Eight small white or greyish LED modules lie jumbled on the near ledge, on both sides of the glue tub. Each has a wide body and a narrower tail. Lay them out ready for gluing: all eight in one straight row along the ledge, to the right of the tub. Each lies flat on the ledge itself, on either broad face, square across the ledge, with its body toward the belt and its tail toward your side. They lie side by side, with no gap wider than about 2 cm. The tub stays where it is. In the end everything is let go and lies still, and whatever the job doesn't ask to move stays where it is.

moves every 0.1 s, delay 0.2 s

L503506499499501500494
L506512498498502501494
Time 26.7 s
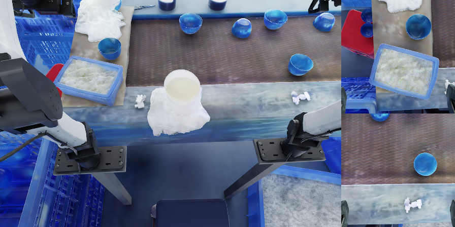C561 R606599382500587549600497505098 L427599372497588548600502504098

L521533492492505503488
L535548486488509506488
L552562478482514508488
L558568475478515509488
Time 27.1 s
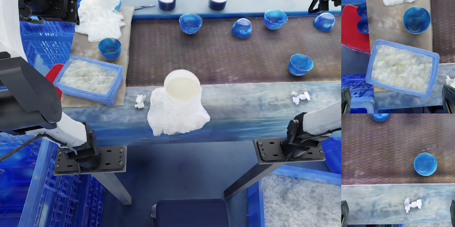C561 R606599382500587549600497505098 L434610371499592539600503496084

L562572475476516509488
L563575475474516509488
L560575476475514507488
L557573477476513505488
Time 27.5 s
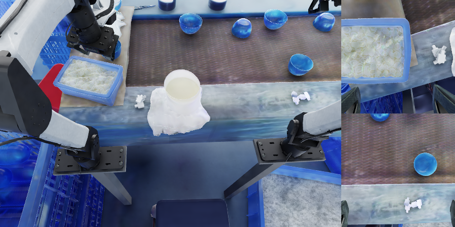C561 R606599382500587549600497505098 L457633363498599513595506469067

L543561483482509503488
L532551487487506500488
L518537492493502499488
L508527495496499499493
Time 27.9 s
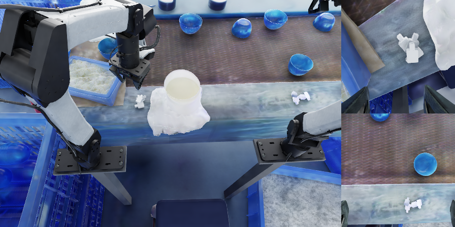C561 R606599382500587549600497505098 L472653358492599494588504453051

L503520496
L501517495
L500514494497499500500
L499512493497499501500
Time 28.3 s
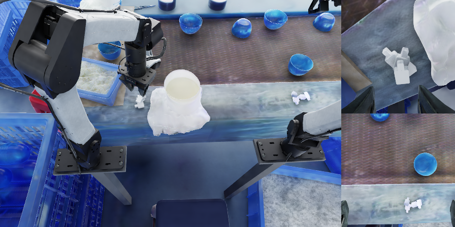C561 R606599382500587549600497505098 L475663358494599492588502453043

L499509492496499501500
L498507492496499501500
L498505491496499501500
L497504490496499502500
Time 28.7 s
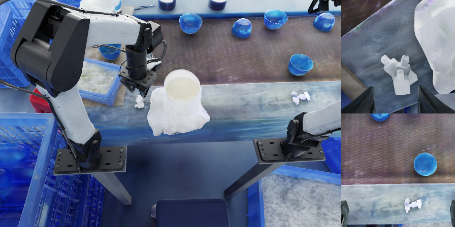C561 R606599382500587549600497505098 L475665359495600493588501453043

L497503490495499502500
L497502490495499502500
L497502490495499502500
L497502490495500502500
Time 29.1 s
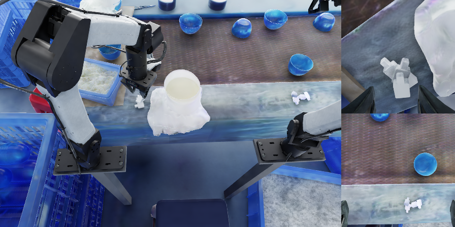C561 R606599382500587549600497505098 L475666359495600493588501453043

L497501491496500502500
L498501494497500501500
L498500496
L499500498
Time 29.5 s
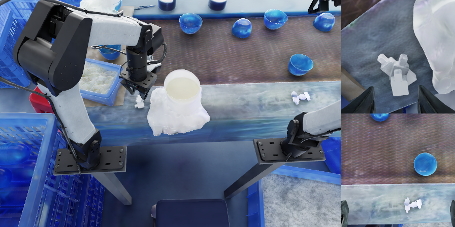C561 R606599382500587549600497505098 L475666357494599490588501453043

hold
hold
hold
hold
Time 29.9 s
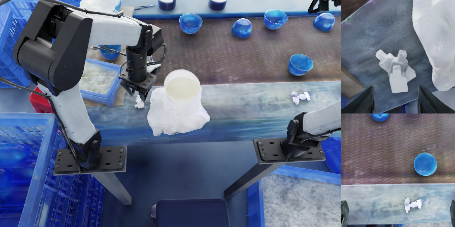C561 R606599382500587549600497505098 L475666356493599488588501453043

R501510499499499499494 L500501499500494500500
R501521498497497498494 L501501497500489501500
R504543494491489494488 L501505497500490500500
R506555491487481491488 L501508499500493500500
R510566487481470488488 L502509501501496500500
R513570484476462486488 L503509504
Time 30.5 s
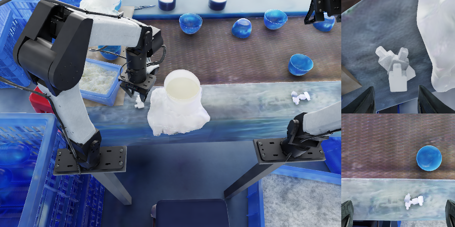C561 R606610380499591541599496510086 L474667355493599487592501460043

R515573483473455487488 L504507505502499499500
R516577481470451490488 L504505505
R517575479469449495488 L504503505
R517572478468448499488 L503501504
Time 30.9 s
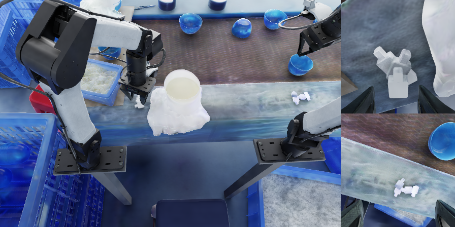C561 R609633375499599515589494545067 L474670354493599486593501462043

R515561478470450503488 L503501504
R514552477471452506491 L502501503
R511537479477462507495 L502500503
R509526481481471507500 L502500502
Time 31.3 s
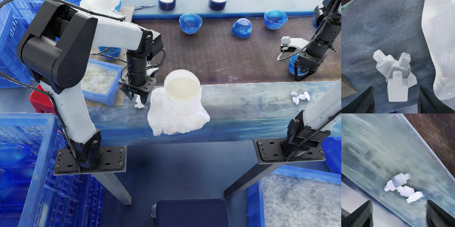C561 R614656371499598482559515579050 L475670355493599486593501462043

R505517484487481505500
R503513486491489503500
R501510487493493502500
R500509487493496502500
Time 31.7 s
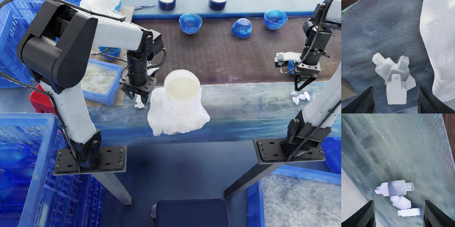C561 R616666369501595469534529589047 L475670355494599487592501462043

R500507487493497502500
R499505487493498502500
R499503486493499502500
R499501486493499501500
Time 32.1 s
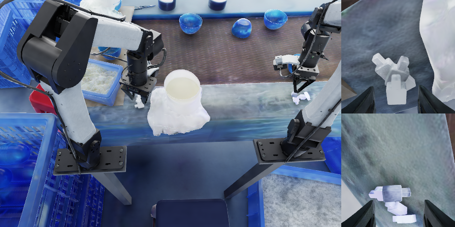C561 R616669369502595469532529590047 L475670355494599487592501462043

R499501485492499502500
R498500485492499502500
R498500485492499502500
R498499486493499501500
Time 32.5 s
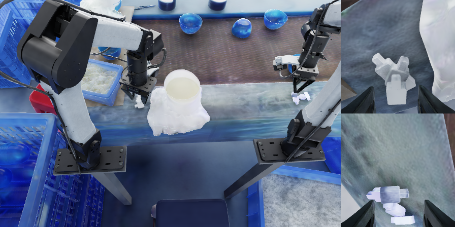C561 R617669369502595469532529590047 L475670355494599487592501462043

R498498487494499501500
R499498491495499501500
R499498495
R500499498
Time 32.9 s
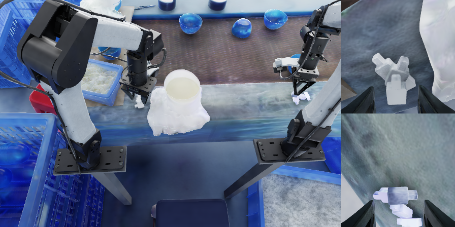C561 R616669366501593464531534589047 L475670355494599487592501462043

hold
R501499502
R501499503
R500499503
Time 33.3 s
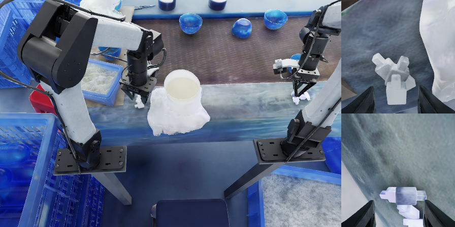C561 R616669365501593462530536588047 L475670355494599487592501462043

R500499503
R500499503
R500500502
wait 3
R502501501501498499500 L499500500500500500494
R503501500501497499500 L499500500500500500494
R503505500501497499500 L500500500500500500488
R502509501 L499500499500500500488
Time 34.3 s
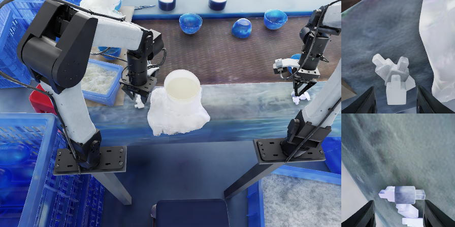C561 R616669365501593462530536588047 L475670355494599487592501462039

R502512501 L499500500500500500488
R501513500 L499500500500500500488
R501512499 L500499500500500500488
R501510499 L500497499500500500489
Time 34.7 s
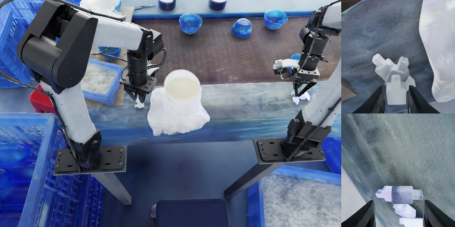C561 R617670365502593463529535589047 L475670355494599487592501462022

R501508500 L500485499500500500491
R500507499 L499474500500500500491
R500506499 L501463507501503499495
R500505498 L501457512502507498495
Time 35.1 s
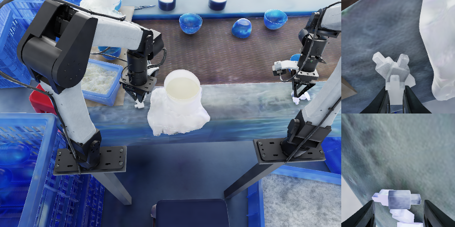C561 R617672366502593463529535589047 L475669355493599487592501462016

R500505498 L504465528502519496494
R500504499 L507476543502530495504
R500503500 L516488557503541494500
L526499564503549495500
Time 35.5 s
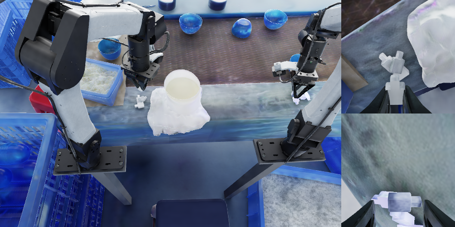C561 R617673365503593463528535589047 L479656365497600492587499451016

L540501561504554495500
L550499559506556495500
L561498547507558495500
L569498535507559497500
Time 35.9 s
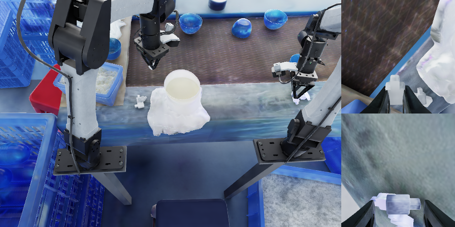C561 R617673365503593463528534590047 L488656385500600497561498421016

L576500518506559498500
L578501509507557500500
L577502496513556498500
L576502487519555496500
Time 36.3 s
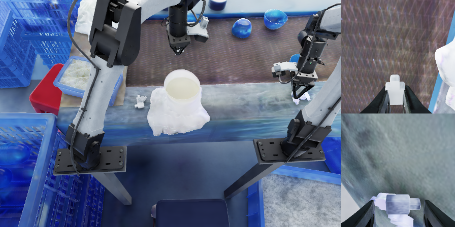C561 R617673365503593463528534590047 L512655399506600506509505401016

L573501475522554496500
L578495474525554494500
L577483468525553494500
L575475463525552494500
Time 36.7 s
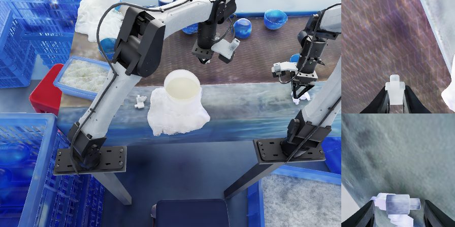C561 R617673365503593463528534590047 L536661391511599512456516412016

L562481453521551501500
L551491444517551507500
L537506447513545511500
L526524452510540514500
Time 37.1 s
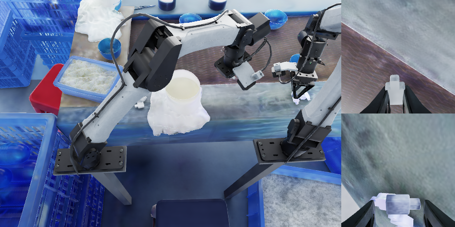C561 R617673365503593463528534590047 L558661375520596520417528451016

L511537470506527513500
L501539484504518510500
L497528499503509505500
L499520505503504502500
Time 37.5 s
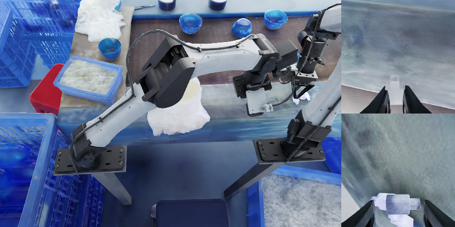C561 R617673365503593463528534590047 L568665357519596520403521489016

L503513506503502499500
L504512505502501498500
L502513504501501499506
L501511503
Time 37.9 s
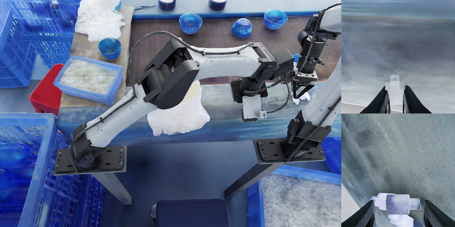C561 R617673365503593463528534590047 L567670357517596520402518494016

L501508504
L500508503
L499507503
L499506503
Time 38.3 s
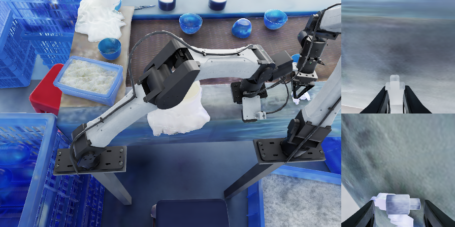C561 R617673365503593463528534590047 L568672357518596521402519494016

L499506503
L499506503
L500504503
L500502503
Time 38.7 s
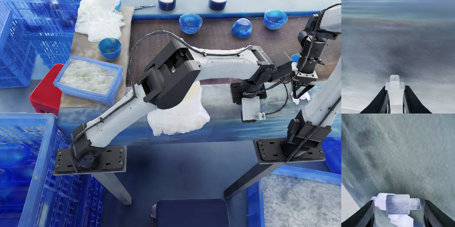C561 R617673365503593463528534590047 L568673357518596521402519495016

L500502502
L499502501
hold
hold
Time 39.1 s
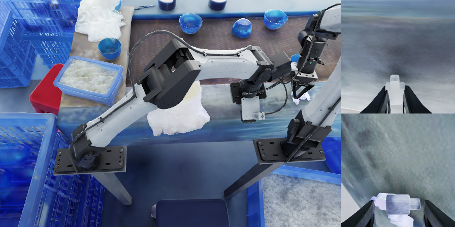C561 R617673365503593463528534590047 L568673358518596521402519495016

hold
R500500500499500500494 L500501500500500501514
R500500500499500500494 L500501500500500501507
R500500500500500500488 L500493500
R501499501500500500488 L501482500
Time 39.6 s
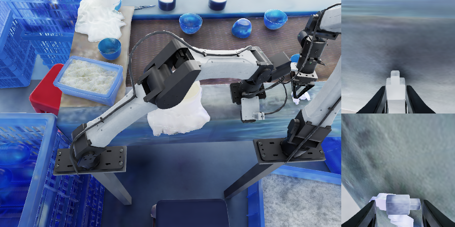C561 R617673365503593463528535589041 L567674358517596521402518495027

R501499501501500499489 L499463500500499499500
R501499501501500499495 L497451500500497498500
R501497501501500500488 L480438499497487498518
R501496501501500500494 L465428499494477496518
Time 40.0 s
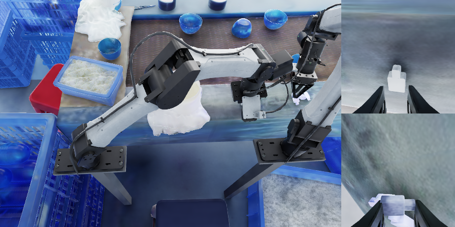C561 R617673365503593462528535589030 L568670358517596521402518495024

R500487501501500500494 L443420499490461494510
R500478502501500500494 L428416499488449491500
R498474503502503498504 L418431496486440491500
R497473503504507496500 L417449494485436491500
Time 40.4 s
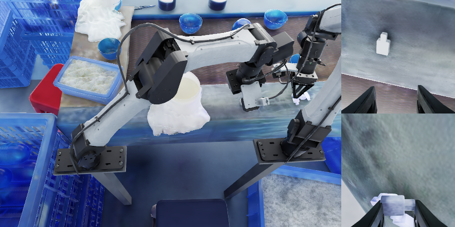C561 R617673364502592461528537589030 L557655359513597520406518471041

R489480500506521491500 L419471492485434492500
R482486498508533487500 L421484492486433493500
R473492498510549483500 L422489493487432493500
R467496496512560481500 L424487495490431493500
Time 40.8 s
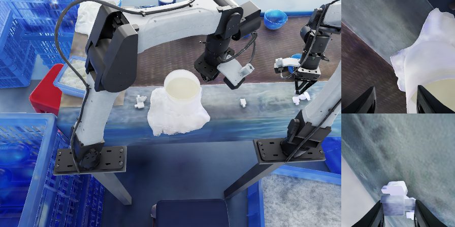C561 R616667364503593463538533586030 L529642360506599514442515420041

R464498499515569480500 L425487495492431493500
R463499503517573479500 L426489494493432494500
R464499506519577480500 L429506494493435496500
R464500507519579482500 L431521495494438498500
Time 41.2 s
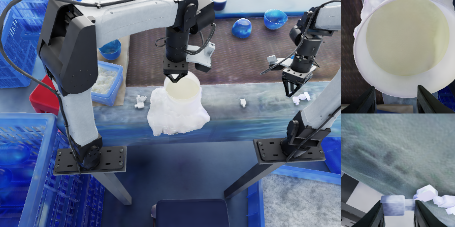C561 R607666360506594467580516558030 L502641360501600507506507400041

R464500507520580484500 L448542496496450498500
R463500508520581486500 L466553499499462498500
R462500508520582488500 L489550504503477496500
R462500508521584490500 L502543510506487494500
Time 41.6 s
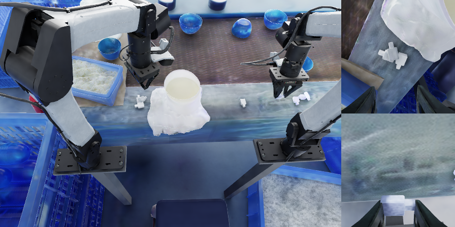C561 R595665357507597476599490487030 L476655356494600495565500424041

R461499508521586492500 L510531513507494493500
R460499508521587494500 L510524511506497494500
R463502509520581496500 L509516509505498495500
R466505509519575498500 L507512507504498496500
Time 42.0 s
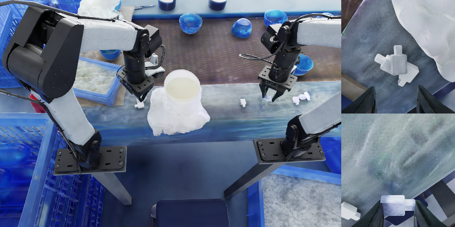C561 R586666355507598484574484435030 L474667357495600496572501430041

R474511510516559500500 L506510504503498497500
R483515512513542502500 L505508502502498497500
R490515515511526502500 L505505500502499497500
R493514516510515502500 L505503499
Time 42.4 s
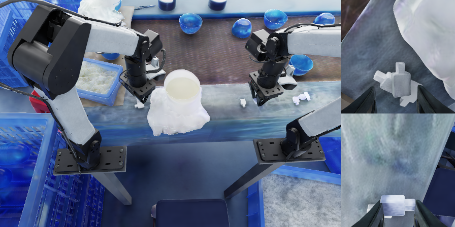C561 R577668353507599491524490403030 L476672358497600499572501431041

R494512515508509502500 L504501498
R495511514507505502500 L504499498
R495508513507503502506 L504498498
R495506512506502502500 L504498498
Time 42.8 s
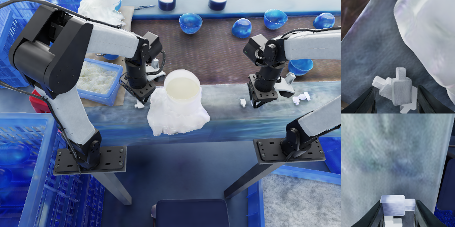C561 R577673354505600494508493401030 L476673358498600500572502431041

R496503511506502501500 L504498498
R496502510505502501500 L503498498
R497502510505502501500 L502498499
R497501509505502501500 L502498499
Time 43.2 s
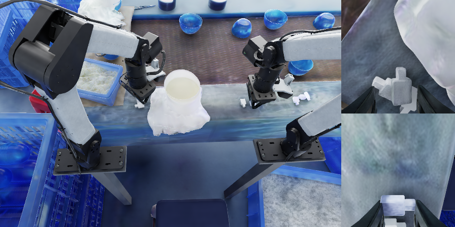C561 R576674355505600495507495400031 L476673358498600500573502432041

R498501508504501501500 L502498499
R499501505503501500500 L501498500
R499500504
hold
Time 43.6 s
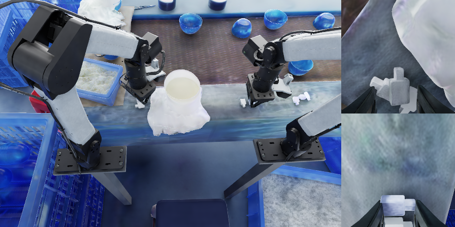C561 R575674356504600498506497400031 L476673358500600500573500432041

hold
hold
hold
hold
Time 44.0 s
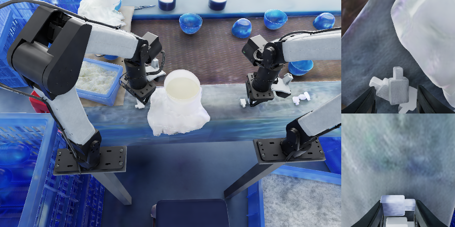C561 R575674357504600499505499400031 L476673358500600500573500432041

hold
R500500499500499500514 L500499500500500501494
R500500499500500500507 L500498500500500501494
R501493499 L500498501500500501488
R501486499 L500498501500500500488
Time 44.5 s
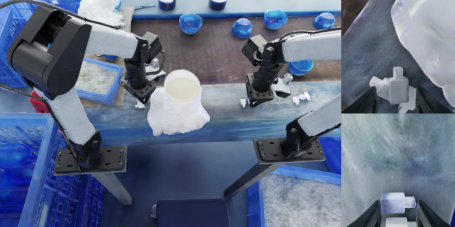C561 R575674357504600499505499400038 L476673358500600500573500432037

R508477500500500501500 L501498502500500500488
R515468503500499503500 L501498502500500500488
R534472505500498506518 L501498503501500500488
R550481503498497509518 L501497503501500500490
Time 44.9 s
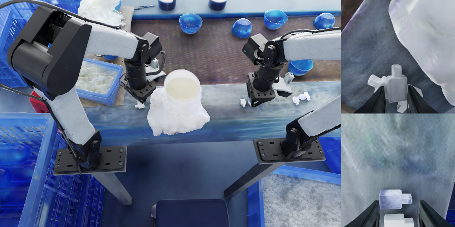C561 R577670357504600500505499400038 L476673357500600499573500432019

R561490500497494511510 L501486502500500500491
R562495500497490513500 L501475501500500500494
R560496502499486515500 L502465507500504499494
R560496507501484516500 L502461510499508499504
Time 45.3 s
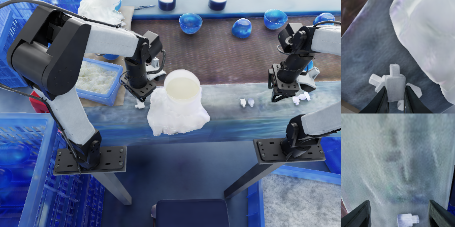C561 R595667360498600498496498400055 L477671358500600500573500432017

R558495510502483517500 L510473524497521499500
R556494510504484516500 L517485536496532499500
R542494508504485514500 L532500546495544499500
R529495505504487512500 L544508548494553498500
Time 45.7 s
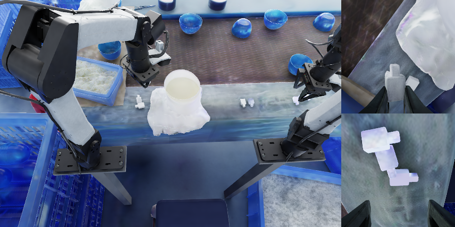C561 R620667362483598495500495400055 L482657368503600504562502422017

R512500502503490509500 L559509540495559496500
R501505501503492507500 L568507531496562494500
R496509501503495505500 L577507513497564493500
R496510502503497504500 L580508501497564493500
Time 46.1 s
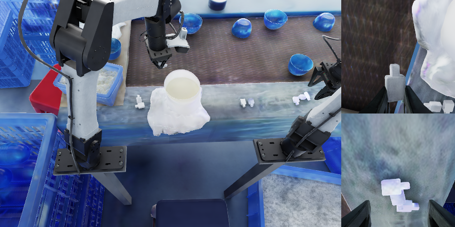C561 R629667363477597495507496400055 L496657385506600502523500403017

R497511502503499504500 L579510486497563494500
R498511503503499503500 L578512477497562494500
R498508503503499503500 L573513462499562493500
R498506503503500502500 L569514453502561491500
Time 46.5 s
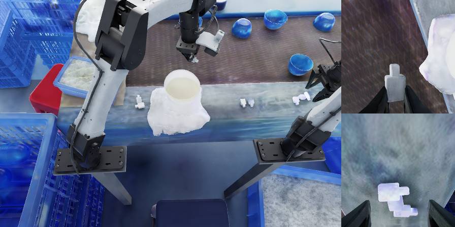C561 R629670363475597493511496401055 L524655390514599501462506408017

R498503503503500502500 L560517441502560492500
R498502503503500503500 L559518438503559491500
R498501503503500503500 L549530443502553492500
R498501503503500503500 L539543448501546493500
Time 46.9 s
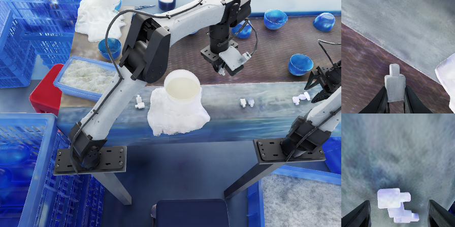C561 R629672363476597494511496401055 L547656377521598495417515447017

R499501502502500502500 L523547465500532496500
L513545479499521497500
L508535494499511497500
L506530499499506497500
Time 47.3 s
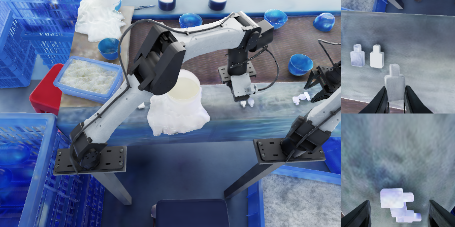C561 R628672363474596496511498401055 L558663360522597488403520488017

L504527498498504498500
L502525497497502499500
L501521497496502500506
L501519497496501500500
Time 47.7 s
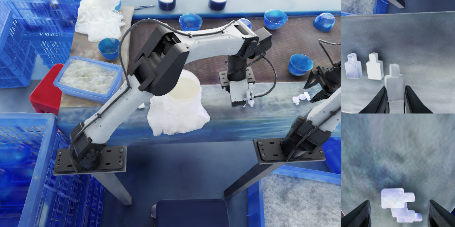C561 R628672364473596496511499401055 L560668360523597489403523495017

L500519496496501501500
L499519496496501501500
L499519496496501501500
L498519495495501501500
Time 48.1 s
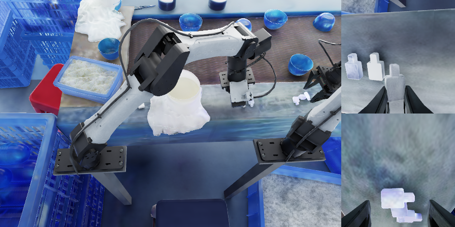C561 R628672364473596496511499401055 L560669360524596490403524495018

L498519495495501502500
L497519495495501502500
L497518496496501502500
L497513497497500502500
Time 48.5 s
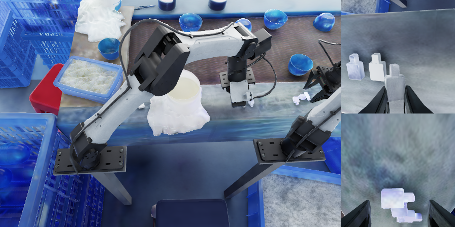C561 R628672364473596496511499401055 L561670360525596489403524496018

L498505499
hold
L500498502
L500498502
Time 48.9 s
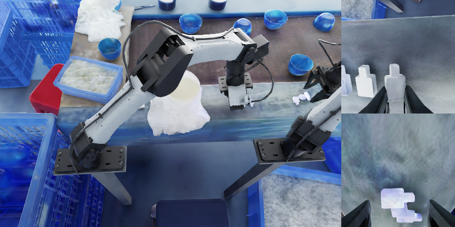C561 R628672364473596496511499401055 L560674358523596485403522496018

L500498502
L500498502
L500498501
hold
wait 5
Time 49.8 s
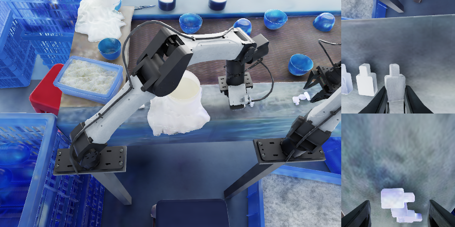C561 R628672364473596496511499401055 L560674359523596485403523495018

hold
R500500500500498500500 L500500501500500500514
R501501501500497501500 L500500501500500500508
R501504501500497501500
R501506502
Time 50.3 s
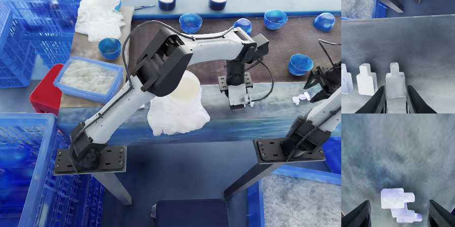C561 R628672363473596496511499401055 L560673359523596485403523495025

R502505502
R503506503
R502505503
R502505502
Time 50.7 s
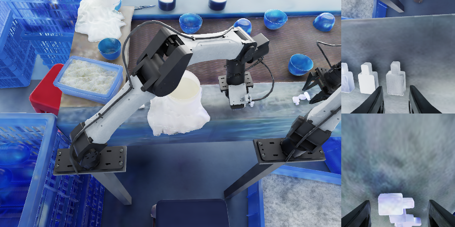C561 R628674363472596494513498401055 L560673359523596485403523495026

R502503502
R502502502
R501501502
hold
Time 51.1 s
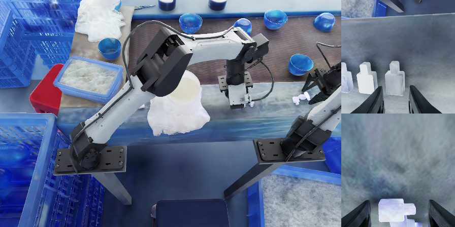C561 R628675363472596495513498401055 L560674359523596485403522495026

hold
R501501501501499499494 L500493500
R501501501501499499494 L500487501500499500500
R500501501501499499488 L496478513499490502515
R500500501501499500488 L491473524497481504515
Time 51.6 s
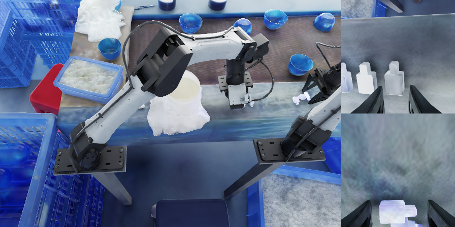C561 R628675364472596495513499401052 L560673359523596485403522495026

R500500500501500500488 L479479542495464505509
R501500500500500500488 L467490554493452507500
R501498501500500499488 L452500556491442510500
R501496501500500499488 L448500557491437511500
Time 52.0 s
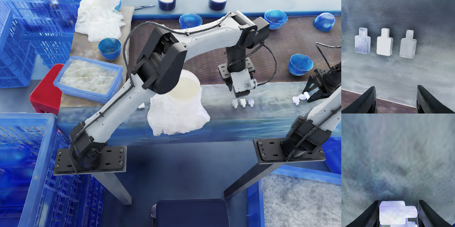C561 R628676364472596495514499401034 L559665368526596489406523476040

R500487501501500499488 L443500550490434513500
R501478501501500499494 L438498542489433516500
R496473500501501498494 L432497532490433515500
R493470500501501496494 L428496524492432513500
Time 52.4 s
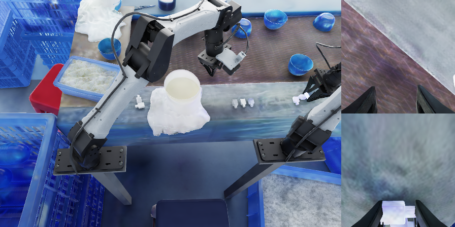C561 R628675363472596495514499401030 L541666387521598493436508423040

R475477497501502491504 L423497511494432511500
R457485494500502486500 L426484509501431508500
R438492490499504481500 L433475504507431505500
R434494492501508476500 L438475500511431504500
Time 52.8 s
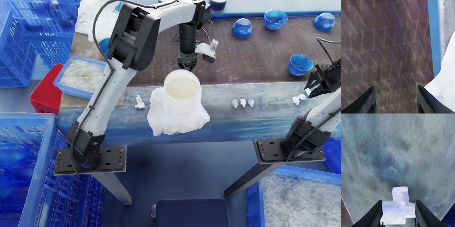C561 R624669363477597497515500401030 L515672391507599487498487401040

R435495496504512472500 L441481487511431504500
R437496497506516471500 L444487478510431504500
R449498498508519473500 L451489468511431504500
R459499498508521476500 L456489462511430504500
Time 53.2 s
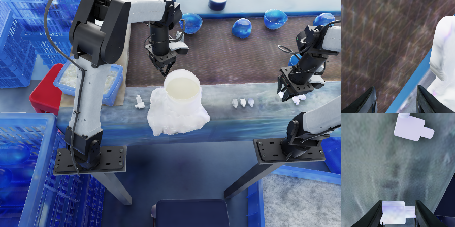C561 R594668358502600495525495403030 L489668382503600492568492427040

R480505500508521482500 L466489459512433503500
R492509504507519487500 L473490458512435502500
R501508508507515492500 L483499470512447502500
R503509508506510495500 L490506480510459501500
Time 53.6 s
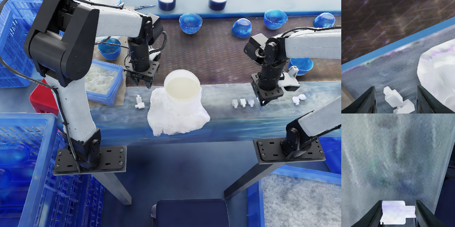C561 R582671355519598497518494402030 L477667367501600496597498474040

R503508506505506496500 L497513494509474501500
R504508503503503497500 L498516502508484501500
R503505503503502497506 L500513507508492501500
R503503503502502497500 L501512508508496501500
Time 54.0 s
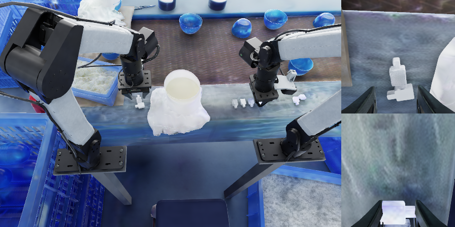C561 R582674356522598499508497400030 L474670357499600500599501514040

R503501503502502497500 L500512505506498502500
R503500502502502497500 L500511503505499502500
R504499502502501497500 L501508501505499502500
R504499501502501497500 L501506500505499502500
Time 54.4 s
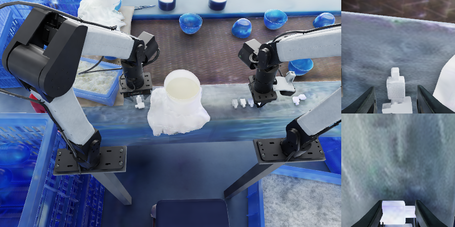C561 R582676357522598499507497400030 L474673358500600502598499517040

R504498501501501497500 L500503500504500502500
R503498500501501497500 L498502501504500503500
R502498500 L497501502504500503500
R502499500 L497501501504500503500
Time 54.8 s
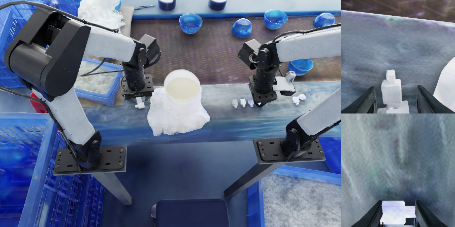C561 R582676357523597500507498400031 L475675358501600503598499518040

L497501501504500503500
L498501501503500502500
L498499502
L499499502
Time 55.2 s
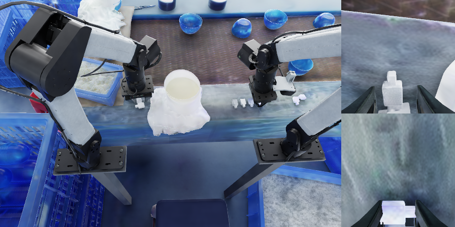C561 R583675358524597501506499400031 L475675358499600504598500518040

L499499501
hold
hold
hold
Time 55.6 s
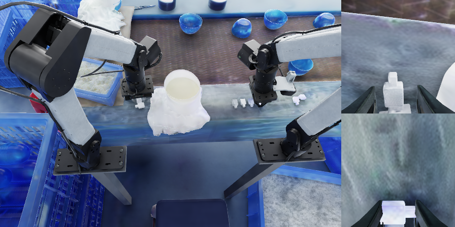C561 R583675357525597501506499400031 L475675358498600506598501518040

hold
R499499501500500501514 L500499500500500500494
R499500501500500501507 L500499500500500500494
R499492500 L500500500500500500488
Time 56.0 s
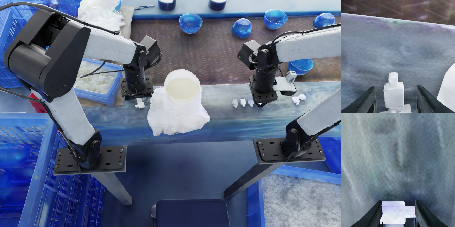C561 R583675357525597500506499400033 L475675358498600506598501518040

R499485501 L501500499500500500488
R509473502500498502500 L500500499499500500488
R519465503500497504500 L501500499499500499488
R543469503499493508500 L500498499499500499488
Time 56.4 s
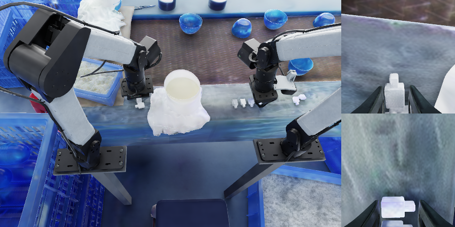C561 R583673358525597500506498400038 L475675359498600507598501518023

R560478503496488511500 L500497499499500499490
R573490502495483513500 L501484499499500499491
R574497505495476515500 L501472499499500499494
R561501510499473515500 L503454506500505499494
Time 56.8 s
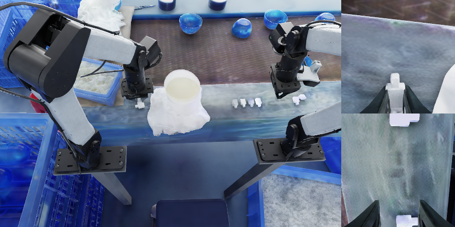C561 R599665360518598499502499400038 L474675358498600507598501518016

R549503516502472514500 L505443513500510499504
R527510516504475511500 L511440527498526501500
R513515516506481507500 L513443537496540503500
R504516515507487504500 L523457546494555505500
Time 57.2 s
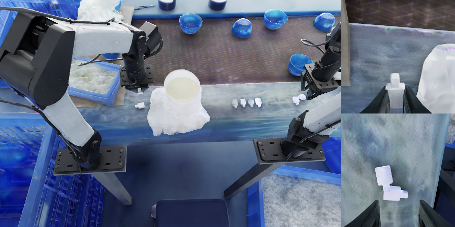C561 R623666359504600493515493401038 L477659363500599511600499510016

R501515513507492502500 L530473547492566507500
R499514510505495502500 L543491540491573507500
R499513508505497501500 L552499534492576506500
R499510508505498501500 L561503522493577504500
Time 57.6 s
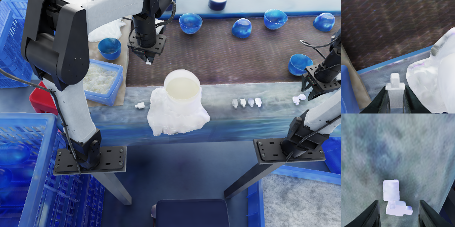C561 R624670361501600495525495403038 L487645384500599511590504457016

R499508507505498501500 L570503512494579503500
R499506507504498501500 L573504499496578502500
R499505507504499501500 L573504490498578501500
R499504506504499501500 L571506476504577498500
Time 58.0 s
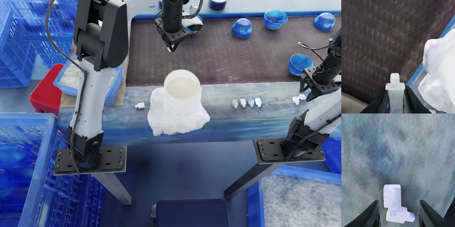C561 R624671362501600496526496404038 L509645393503600509536508407016

R498504506504499501500 L570506469510577495500
R498504505504499501500 L567514459510576495500
R499503505503499501500 L569512458510576494500
R499501504 L566521453505576496500
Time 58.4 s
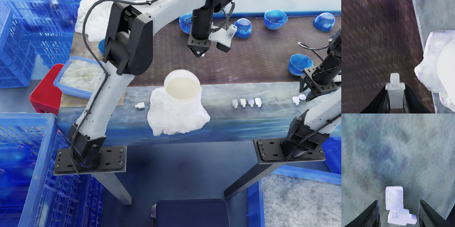C561 R624672362501600497526497404038 L528648386507599509471510405016

R500500503 L559536447499575502500
L545551448496567506500
L532561450493559509500
L514551463494542507500
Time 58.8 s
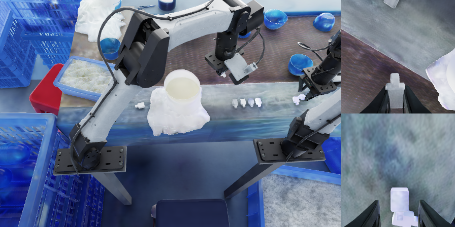C561 R623672363501600500527499404038 L547654370513599507415515450016

L509536477495528502500
L505525489496515499500
L505521496496508498500
L505518497496505498500
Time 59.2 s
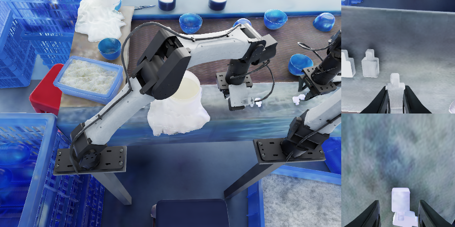C561 R623672363500600500527500404038 L553668359505600500401505489016

L505517497496503498500
L503517496495502499506
L502516495495502499500
L501514495495502500500
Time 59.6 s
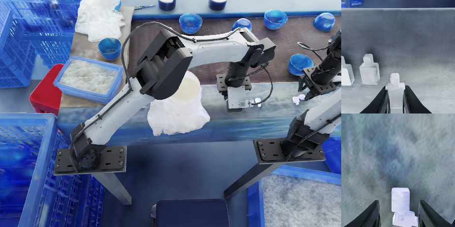C561 R623672363500600500527500404038 L554671359506600501400506493016

L500514495495501500500
L501512495495501500500
L501512495495501500500
L500511495495501500500
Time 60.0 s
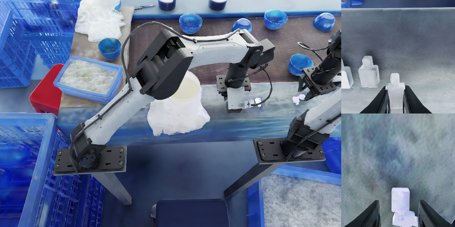C561 R623672363500600500527500404038 L554672359507600501400507493016

L499509497496501501500
L499505499
hold
L500498502
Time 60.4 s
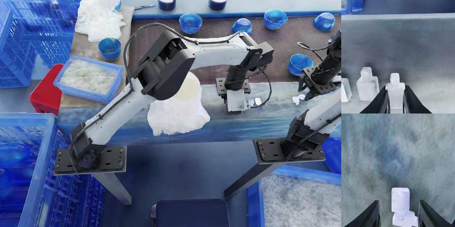C561 R623672363500600500527500404038 L554675357506600496400506495016

L500497502
L500497501
L500498501
hold
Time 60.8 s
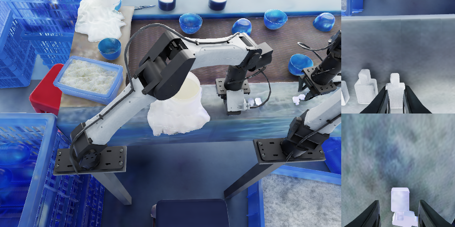C561 R623672363500600500527499404038 L554675358507600496400507494016

hold
hold
hold
hold
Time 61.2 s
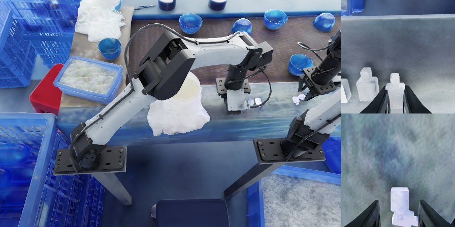C561 R623672363500600499527499404038 L554675358507600496400506494016

R501504500 L500500501501500500514
R501507500 L500500500501500500507
R501509500
R502509503
R503508505
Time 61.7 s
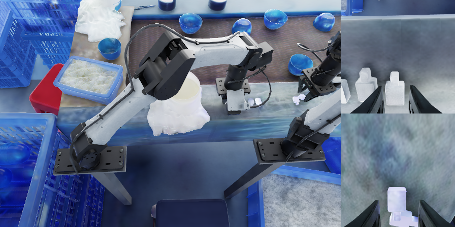C561 R623674362500600498527498404038 L554675358506600496400506494024

R503506506
R503504505
R503503504
R503502504
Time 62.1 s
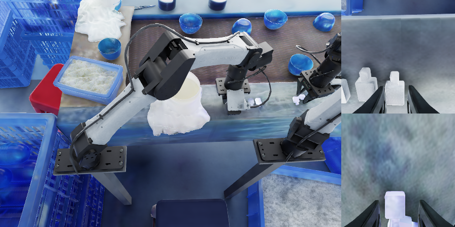C561 R623675362500600498527498404038 L554675358506600496400506494024

R502502504
R502502504
R502502503 L500498500
R501501502 L500498500
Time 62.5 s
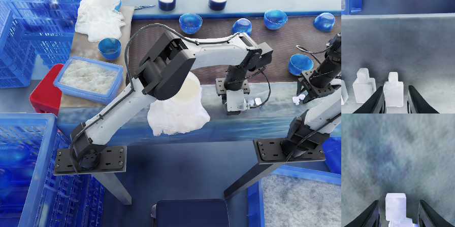C561 R623675362500600499527499404038 L554675358506600496400506494024

L500498500
L500498500
L501498500
hold
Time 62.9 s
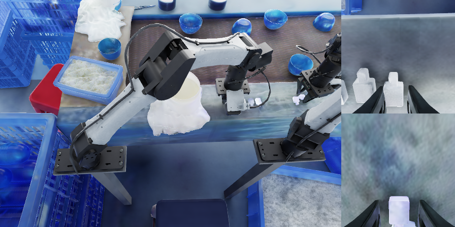C561 R624676363500600500527500404038 L554675358506600496400506494024

L500498500
L500498500
R500500500500501500494 L500490500
R500501500500501500494 L500482500
R500501500500501500488 L500466502500499499500
R500501500500501500488 L500450505500498499500
R500500501500501500488 L497441519503491492518
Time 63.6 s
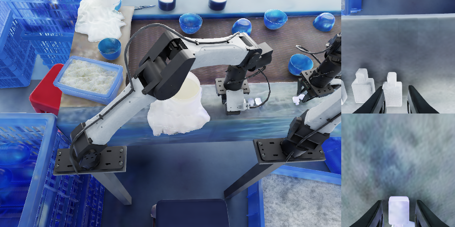C561 R624676363500600499527499404028 L554674358506600496400505494024

R500500500500501500489 L489443532505485488518
R500498500500501500490 L474460549503476489510
R500497500500501500491 L474468565503470487500
R500488501500500500494 L470481570500467489500
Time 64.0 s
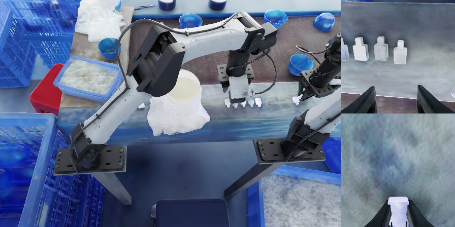C561 R624676363500600499527499404016 L552659363513599500402513487041

R500479500500500500495 L464492566496466493500
R497474500501497500504 L455495553491466498500
R495471502503493499500 L449495544487466501500
R481478500506478499500 L442499530487465499500
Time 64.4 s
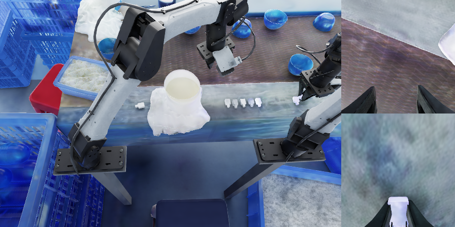C561 R623674362500600498527498404016 L539654385519598508413520456041

R467485498507463499500 L433508517487465498500
R452491495510446497500 L427511499488465496500
R443495494511436496500 L434494497495465491500
R441495497514431494500 L444481491501465487500
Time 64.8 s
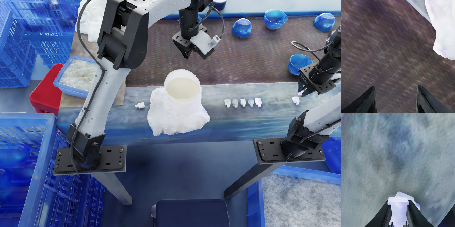C561 R618669362502600504547502412016 L516656395513599501434509426041

R442494502516430492500 L450481485503465486500
R449495504515437491500 L456487472501465486500
R457496504514446491500 L460492464500465486500
R474502506510464493500 L469494456498465486500
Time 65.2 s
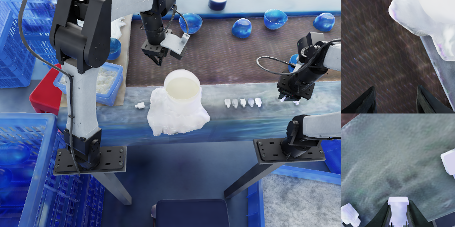C561 R597669357500599517596505472016 L490655384518598502469508405041

R486508507508478495500 L475494452498464487500
R494510509506489497500 L486507450497465487500
R497510509506494498500 L491521449496466487500
R496507510505496500500 L498533462496472489500
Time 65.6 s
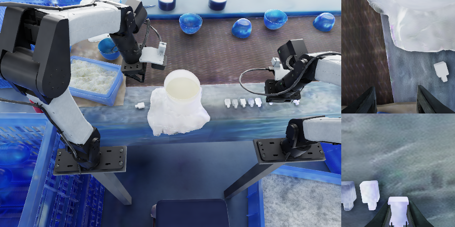C561 R591672356500598522600500501016 L477655365524597507503507400041

R497505510505497501500 L504537476497478490500
R496502510505497501506 L511528497501485492500
R497501508505497501500 L513520508503491492500
R497499507504498501500 L514510514505495493500
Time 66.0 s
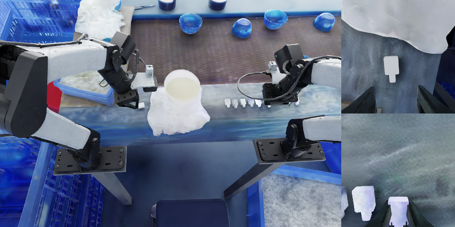C561 R591675357501597523600499503016 L472669349526596505527498404041

R497498506503498501500 L512509514504497494500
R497497506503498501500 L510509509502498496500
R497497505503498501500 L509508507501499496500
R497497505503498501500 L508505505501500496500
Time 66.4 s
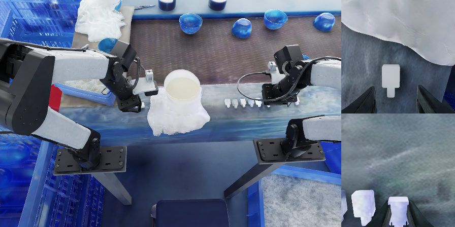C561 R591676357500597524600499504016 L474673351529595510531500405041

R497498504 L508504504501500497500
R498498503 L507502503501500497500
R498498502 L507501503
R498498501 L506500503
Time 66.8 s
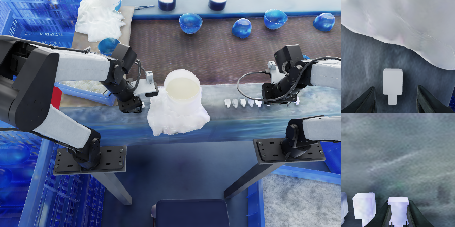C561 R590676358500597526600499505016 L474675351529595511531501405041

R498499501 L506500503
L506500503
L506500502
L506499502
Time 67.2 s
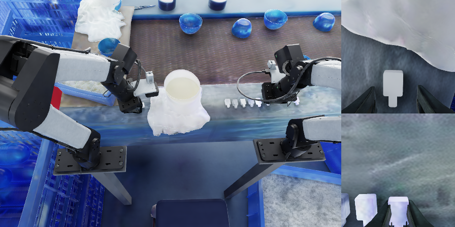C561 R590675359500596527600499505016 L474675352530595512532502405041

L505499502
L503499502
L502499502
L501499501
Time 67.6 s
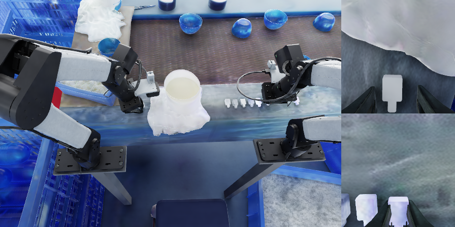C561 R590675359500596527600499505016 L476675352531594511532501405041

hold
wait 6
R500500500500500500514 L500499501500500500494
R500500500500500500507 L500500501500500500494
R500494500 L499500500499500500488
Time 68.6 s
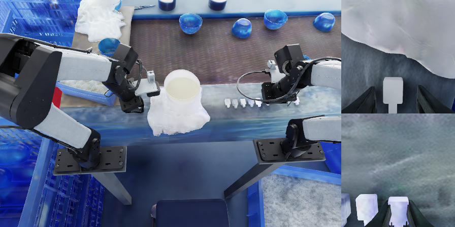C561 R590675359500596527600499505018 L476675352531594511532501405040

R501488500 L499500499499500500488
R508480500497501500500 L499500500500500500488
R515473501496502500500 L500500500500500500488
R535478502491504500518 L500498500500500500488
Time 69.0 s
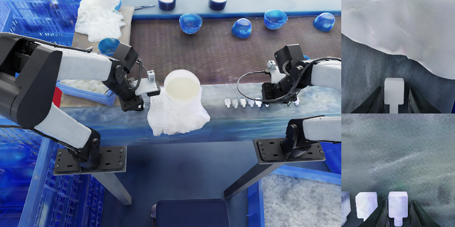C561 R590674358499596526600499506023 L476675352531594511531501405025

R551488497485504499518 L500497500500500500490
R559496493480503500510 L500484502500499500491
R557498493478499501500 L500472505500499500495
R542498495483496501500 L503456519500494501495
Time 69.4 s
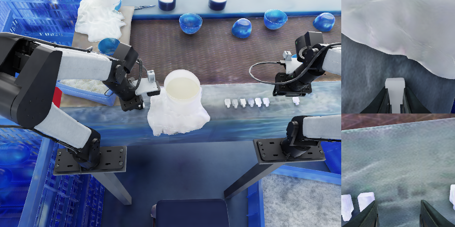C561 R605669361503599516600499493041 L476674352531594510531500405016

R529498496488495501500 L505448530499489501494
R513506493492495501500 L511451545497481503504
R506512492494496501500 L513461553494474505500
R503514493496497500500 L522482555492470507500
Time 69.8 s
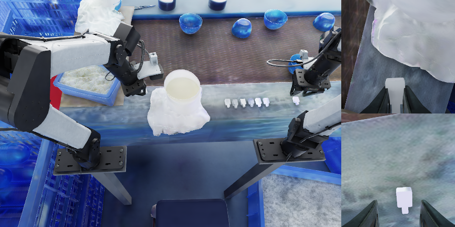C561 R616670362501600503600499494041 L481657363533593516537502407016

R502514495497498500500 L531494555493467507500
R502512495 L545502545494466506500
R503510497 L552503540496464505500
R503508496 L559501527498463505500
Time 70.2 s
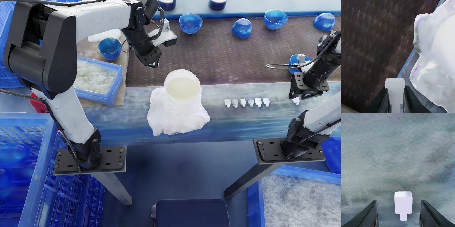C561 R617673361500600501600500496041 L491651381526595517558499419016

R502506495 L564500517500462504500
R502504494 L564502498500462504500
R502503494 L561503485501461504500
R502502494 L552504469501460504500
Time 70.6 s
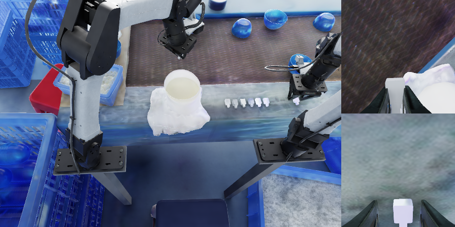C561 R617675361500600502600500496041 L519651389519596521581497441016

R502502494 L546504460503459504500
R502502493 L534506450504459504500
R501502494 L527507445505459503500
R500501494 L514521449506463503500
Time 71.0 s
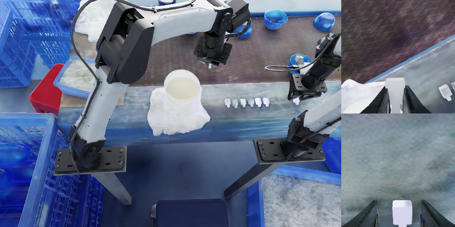C561 R617675361501600502600499496041 L541651375512596526595497468016

R499501495 L506533457506466503500
R499500496 L497545477506473504500
R499500497 L492553492506480504500
L490546506506486503500
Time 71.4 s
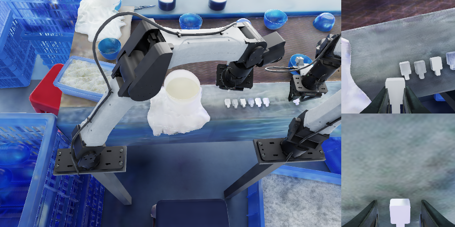C561 R617676360501600500600499496041 L550657354504596528600497494016

L493536510507491502500
L497524511507495501500
L498519510507497501500
L495518509506497503500
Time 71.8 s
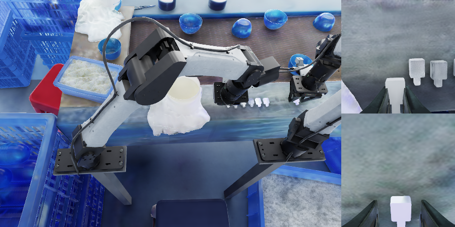C561 R617676360501600500600499496041 L548668354500596529600499504016

L493518508505498504500
L491516508505498504506
L490514507505498505500
L490512507505498505500
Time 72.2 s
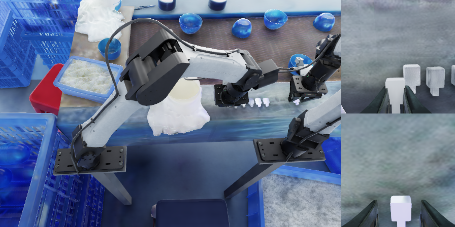C561 R617676360501600500600499496041 L549671355502595530600496505016

L490509507505498505500
L490509507504498505500
L490509507504499505500
L490509506504499505500
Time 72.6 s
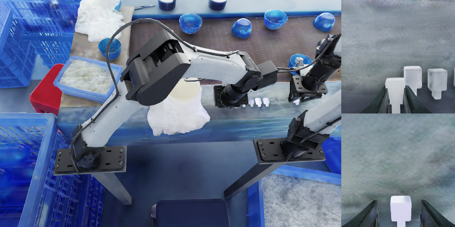C561 R617676360501600500600499496041 L549672355502595530600496505016

L491508505504499505500
L493505503503499503500
L496502503
L498500501
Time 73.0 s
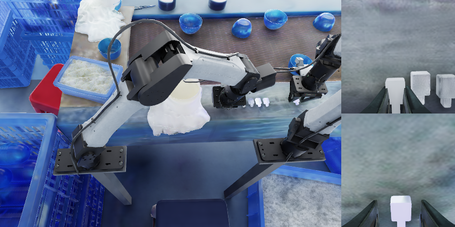C561 R617676360501600500600499496041 L548674356499594533600500506016

L500498501
L501498500
L501498500
L501498499
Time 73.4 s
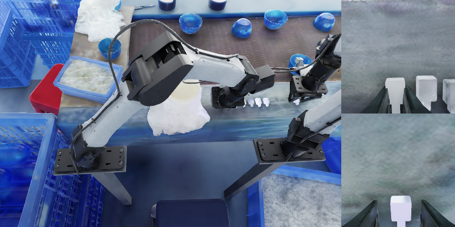C561 R617676360501600500600499496041 L547675356497594534600501506016

L501498499
L501498499
L500498500
L501498500
L501498499
R500500501501500500494 L501498499500500500514
R500500501501501500494 L501498499500500500507
R500500501501500500488 L500490500
R501500502501500500488 L500483500
R501500502501500500488 L500466501500502500500
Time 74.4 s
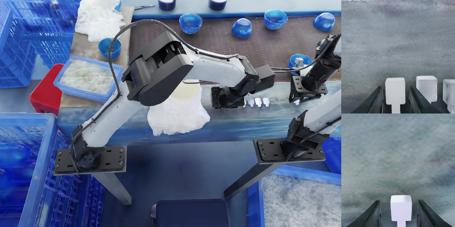C561 R617676359501600499600499496033 L547675356497594534600501507025

R501500502501500500488 L501449503500503499500
R500498502501500500488 L497433510501513499517
R500497501500500500491 L492424517501522499517
R497486501500500500491 L483427528502536502510
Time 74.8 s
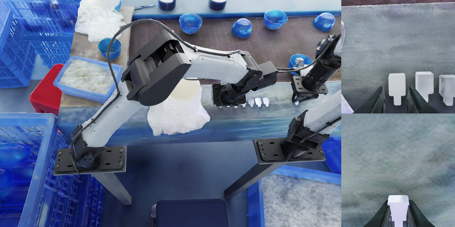C561 R617676360501600499600499496016 L547667356497594534600502504031

R495475501500499500494 L478435536504547503500
R479467501501497500495 L477455539507555505500
R464463502501495500504 L478473537509560507500
R449481497500494500500 L486487532510557506500
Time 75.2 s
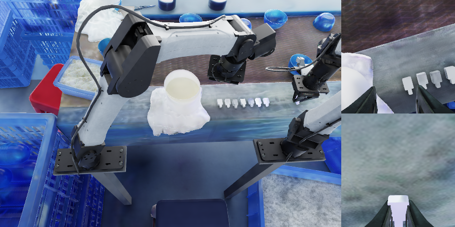C561 R616672360501600501600499497016 L539646367508593537595503470040

R445498494498495501500 L495492530511553504500
R459512493497499501500 L504491521509541500500
R475518493497503501500 L509488514508530497500
R490517499499505500500 L512485507506519495500
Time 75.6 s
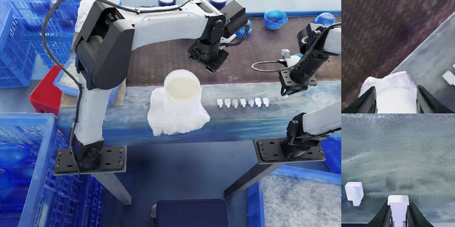C561 R601668360501600502600499509016 L531646376515592535574513434040

R496516503501504500500 L511486503505512495500
R498513505 L509486503503507495500
R498510505 L507488503503504495500
R498507505501501500506 L507488503502503495500
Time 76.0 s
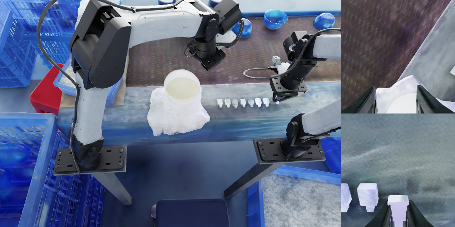C561 R598673358501600499600499506016 L532646377521591535561516422040

R498505504 L507488503502503495500
R498504503 L506489503502502495500
R499503502 L504491503501501496500
R498502501 L502495502
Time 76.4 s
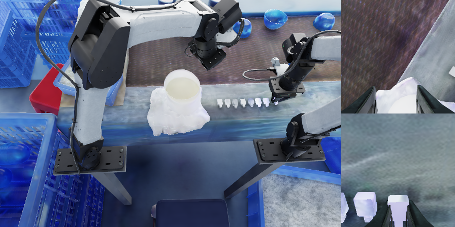C561 R598675359501600500600499505016 L533644378524590535559516421040

R498502500
R498502500
R498502499
hold
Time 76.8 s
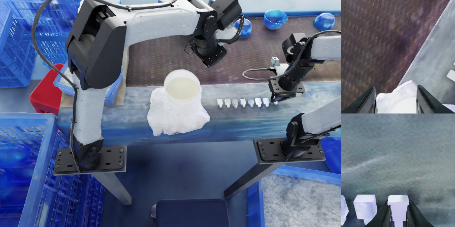C561 R598675359501600501600499505016 L534643378526589536559515421040

hold
hold
hold
hold
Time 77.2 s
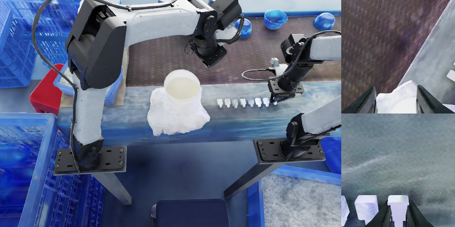C561 R597676359501600500600499505016 L534643378526589536559515421040

R500500500500500500514
R500500500500500500507
R501492500
R501484500
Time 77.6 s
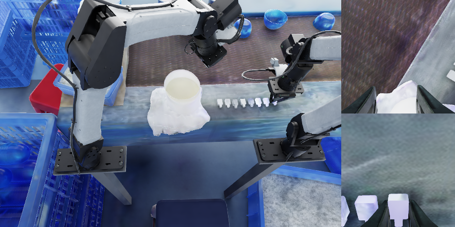C561 R597676359501600500600499505023 L534643378526589536559515421040

R512467504503501500500
R522450509508502500500
R536438514512503500517
R543435511512503499517
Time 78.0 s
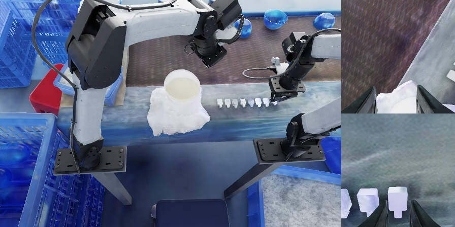C561 R598672359501600501600499504023 L534643378526589536559515421040

R533443505507500500510
R520451500504497501500
R505469496501495501500
R499482494500495502500
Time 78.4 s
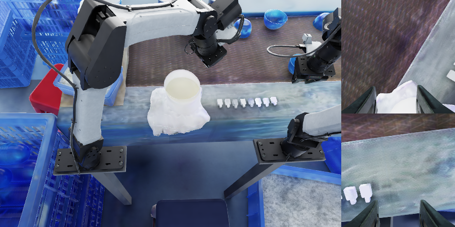C561 R612653365503599515600497494040 L534643378526589536559515421040

R498490494500496501500
R499491497
R500491500
R500491501503499500500
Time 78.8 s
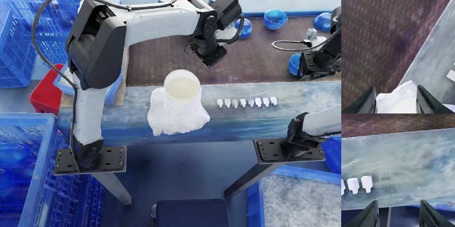C561 R612649364502599513600499498040 L534643378526589536559515421040

R501491502
R501494502
R500497501
hold
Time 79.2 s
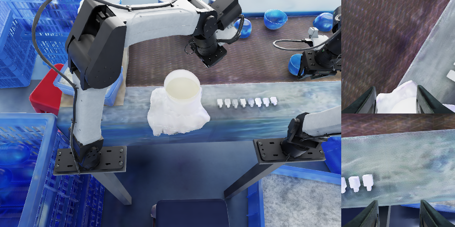C561 R612647364502599515600499499040 L534643378526589536559515421040

hold
hold
hold
hold
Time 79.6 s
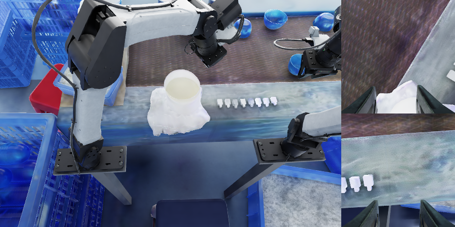C561 R612647364501599515600499499040 L534643378526589536559515421040

hold
hold
hold
hold
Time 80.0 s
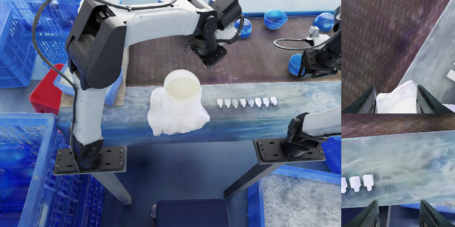C561 R612647364501599515600499499040 L534643378526590536559515421040

hold
hold
hold
hold
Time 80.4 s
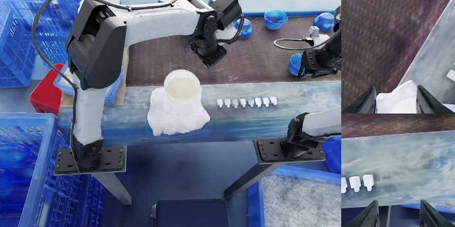C561 R612647364501599515600499499040 L534643378526590536559515421040

done
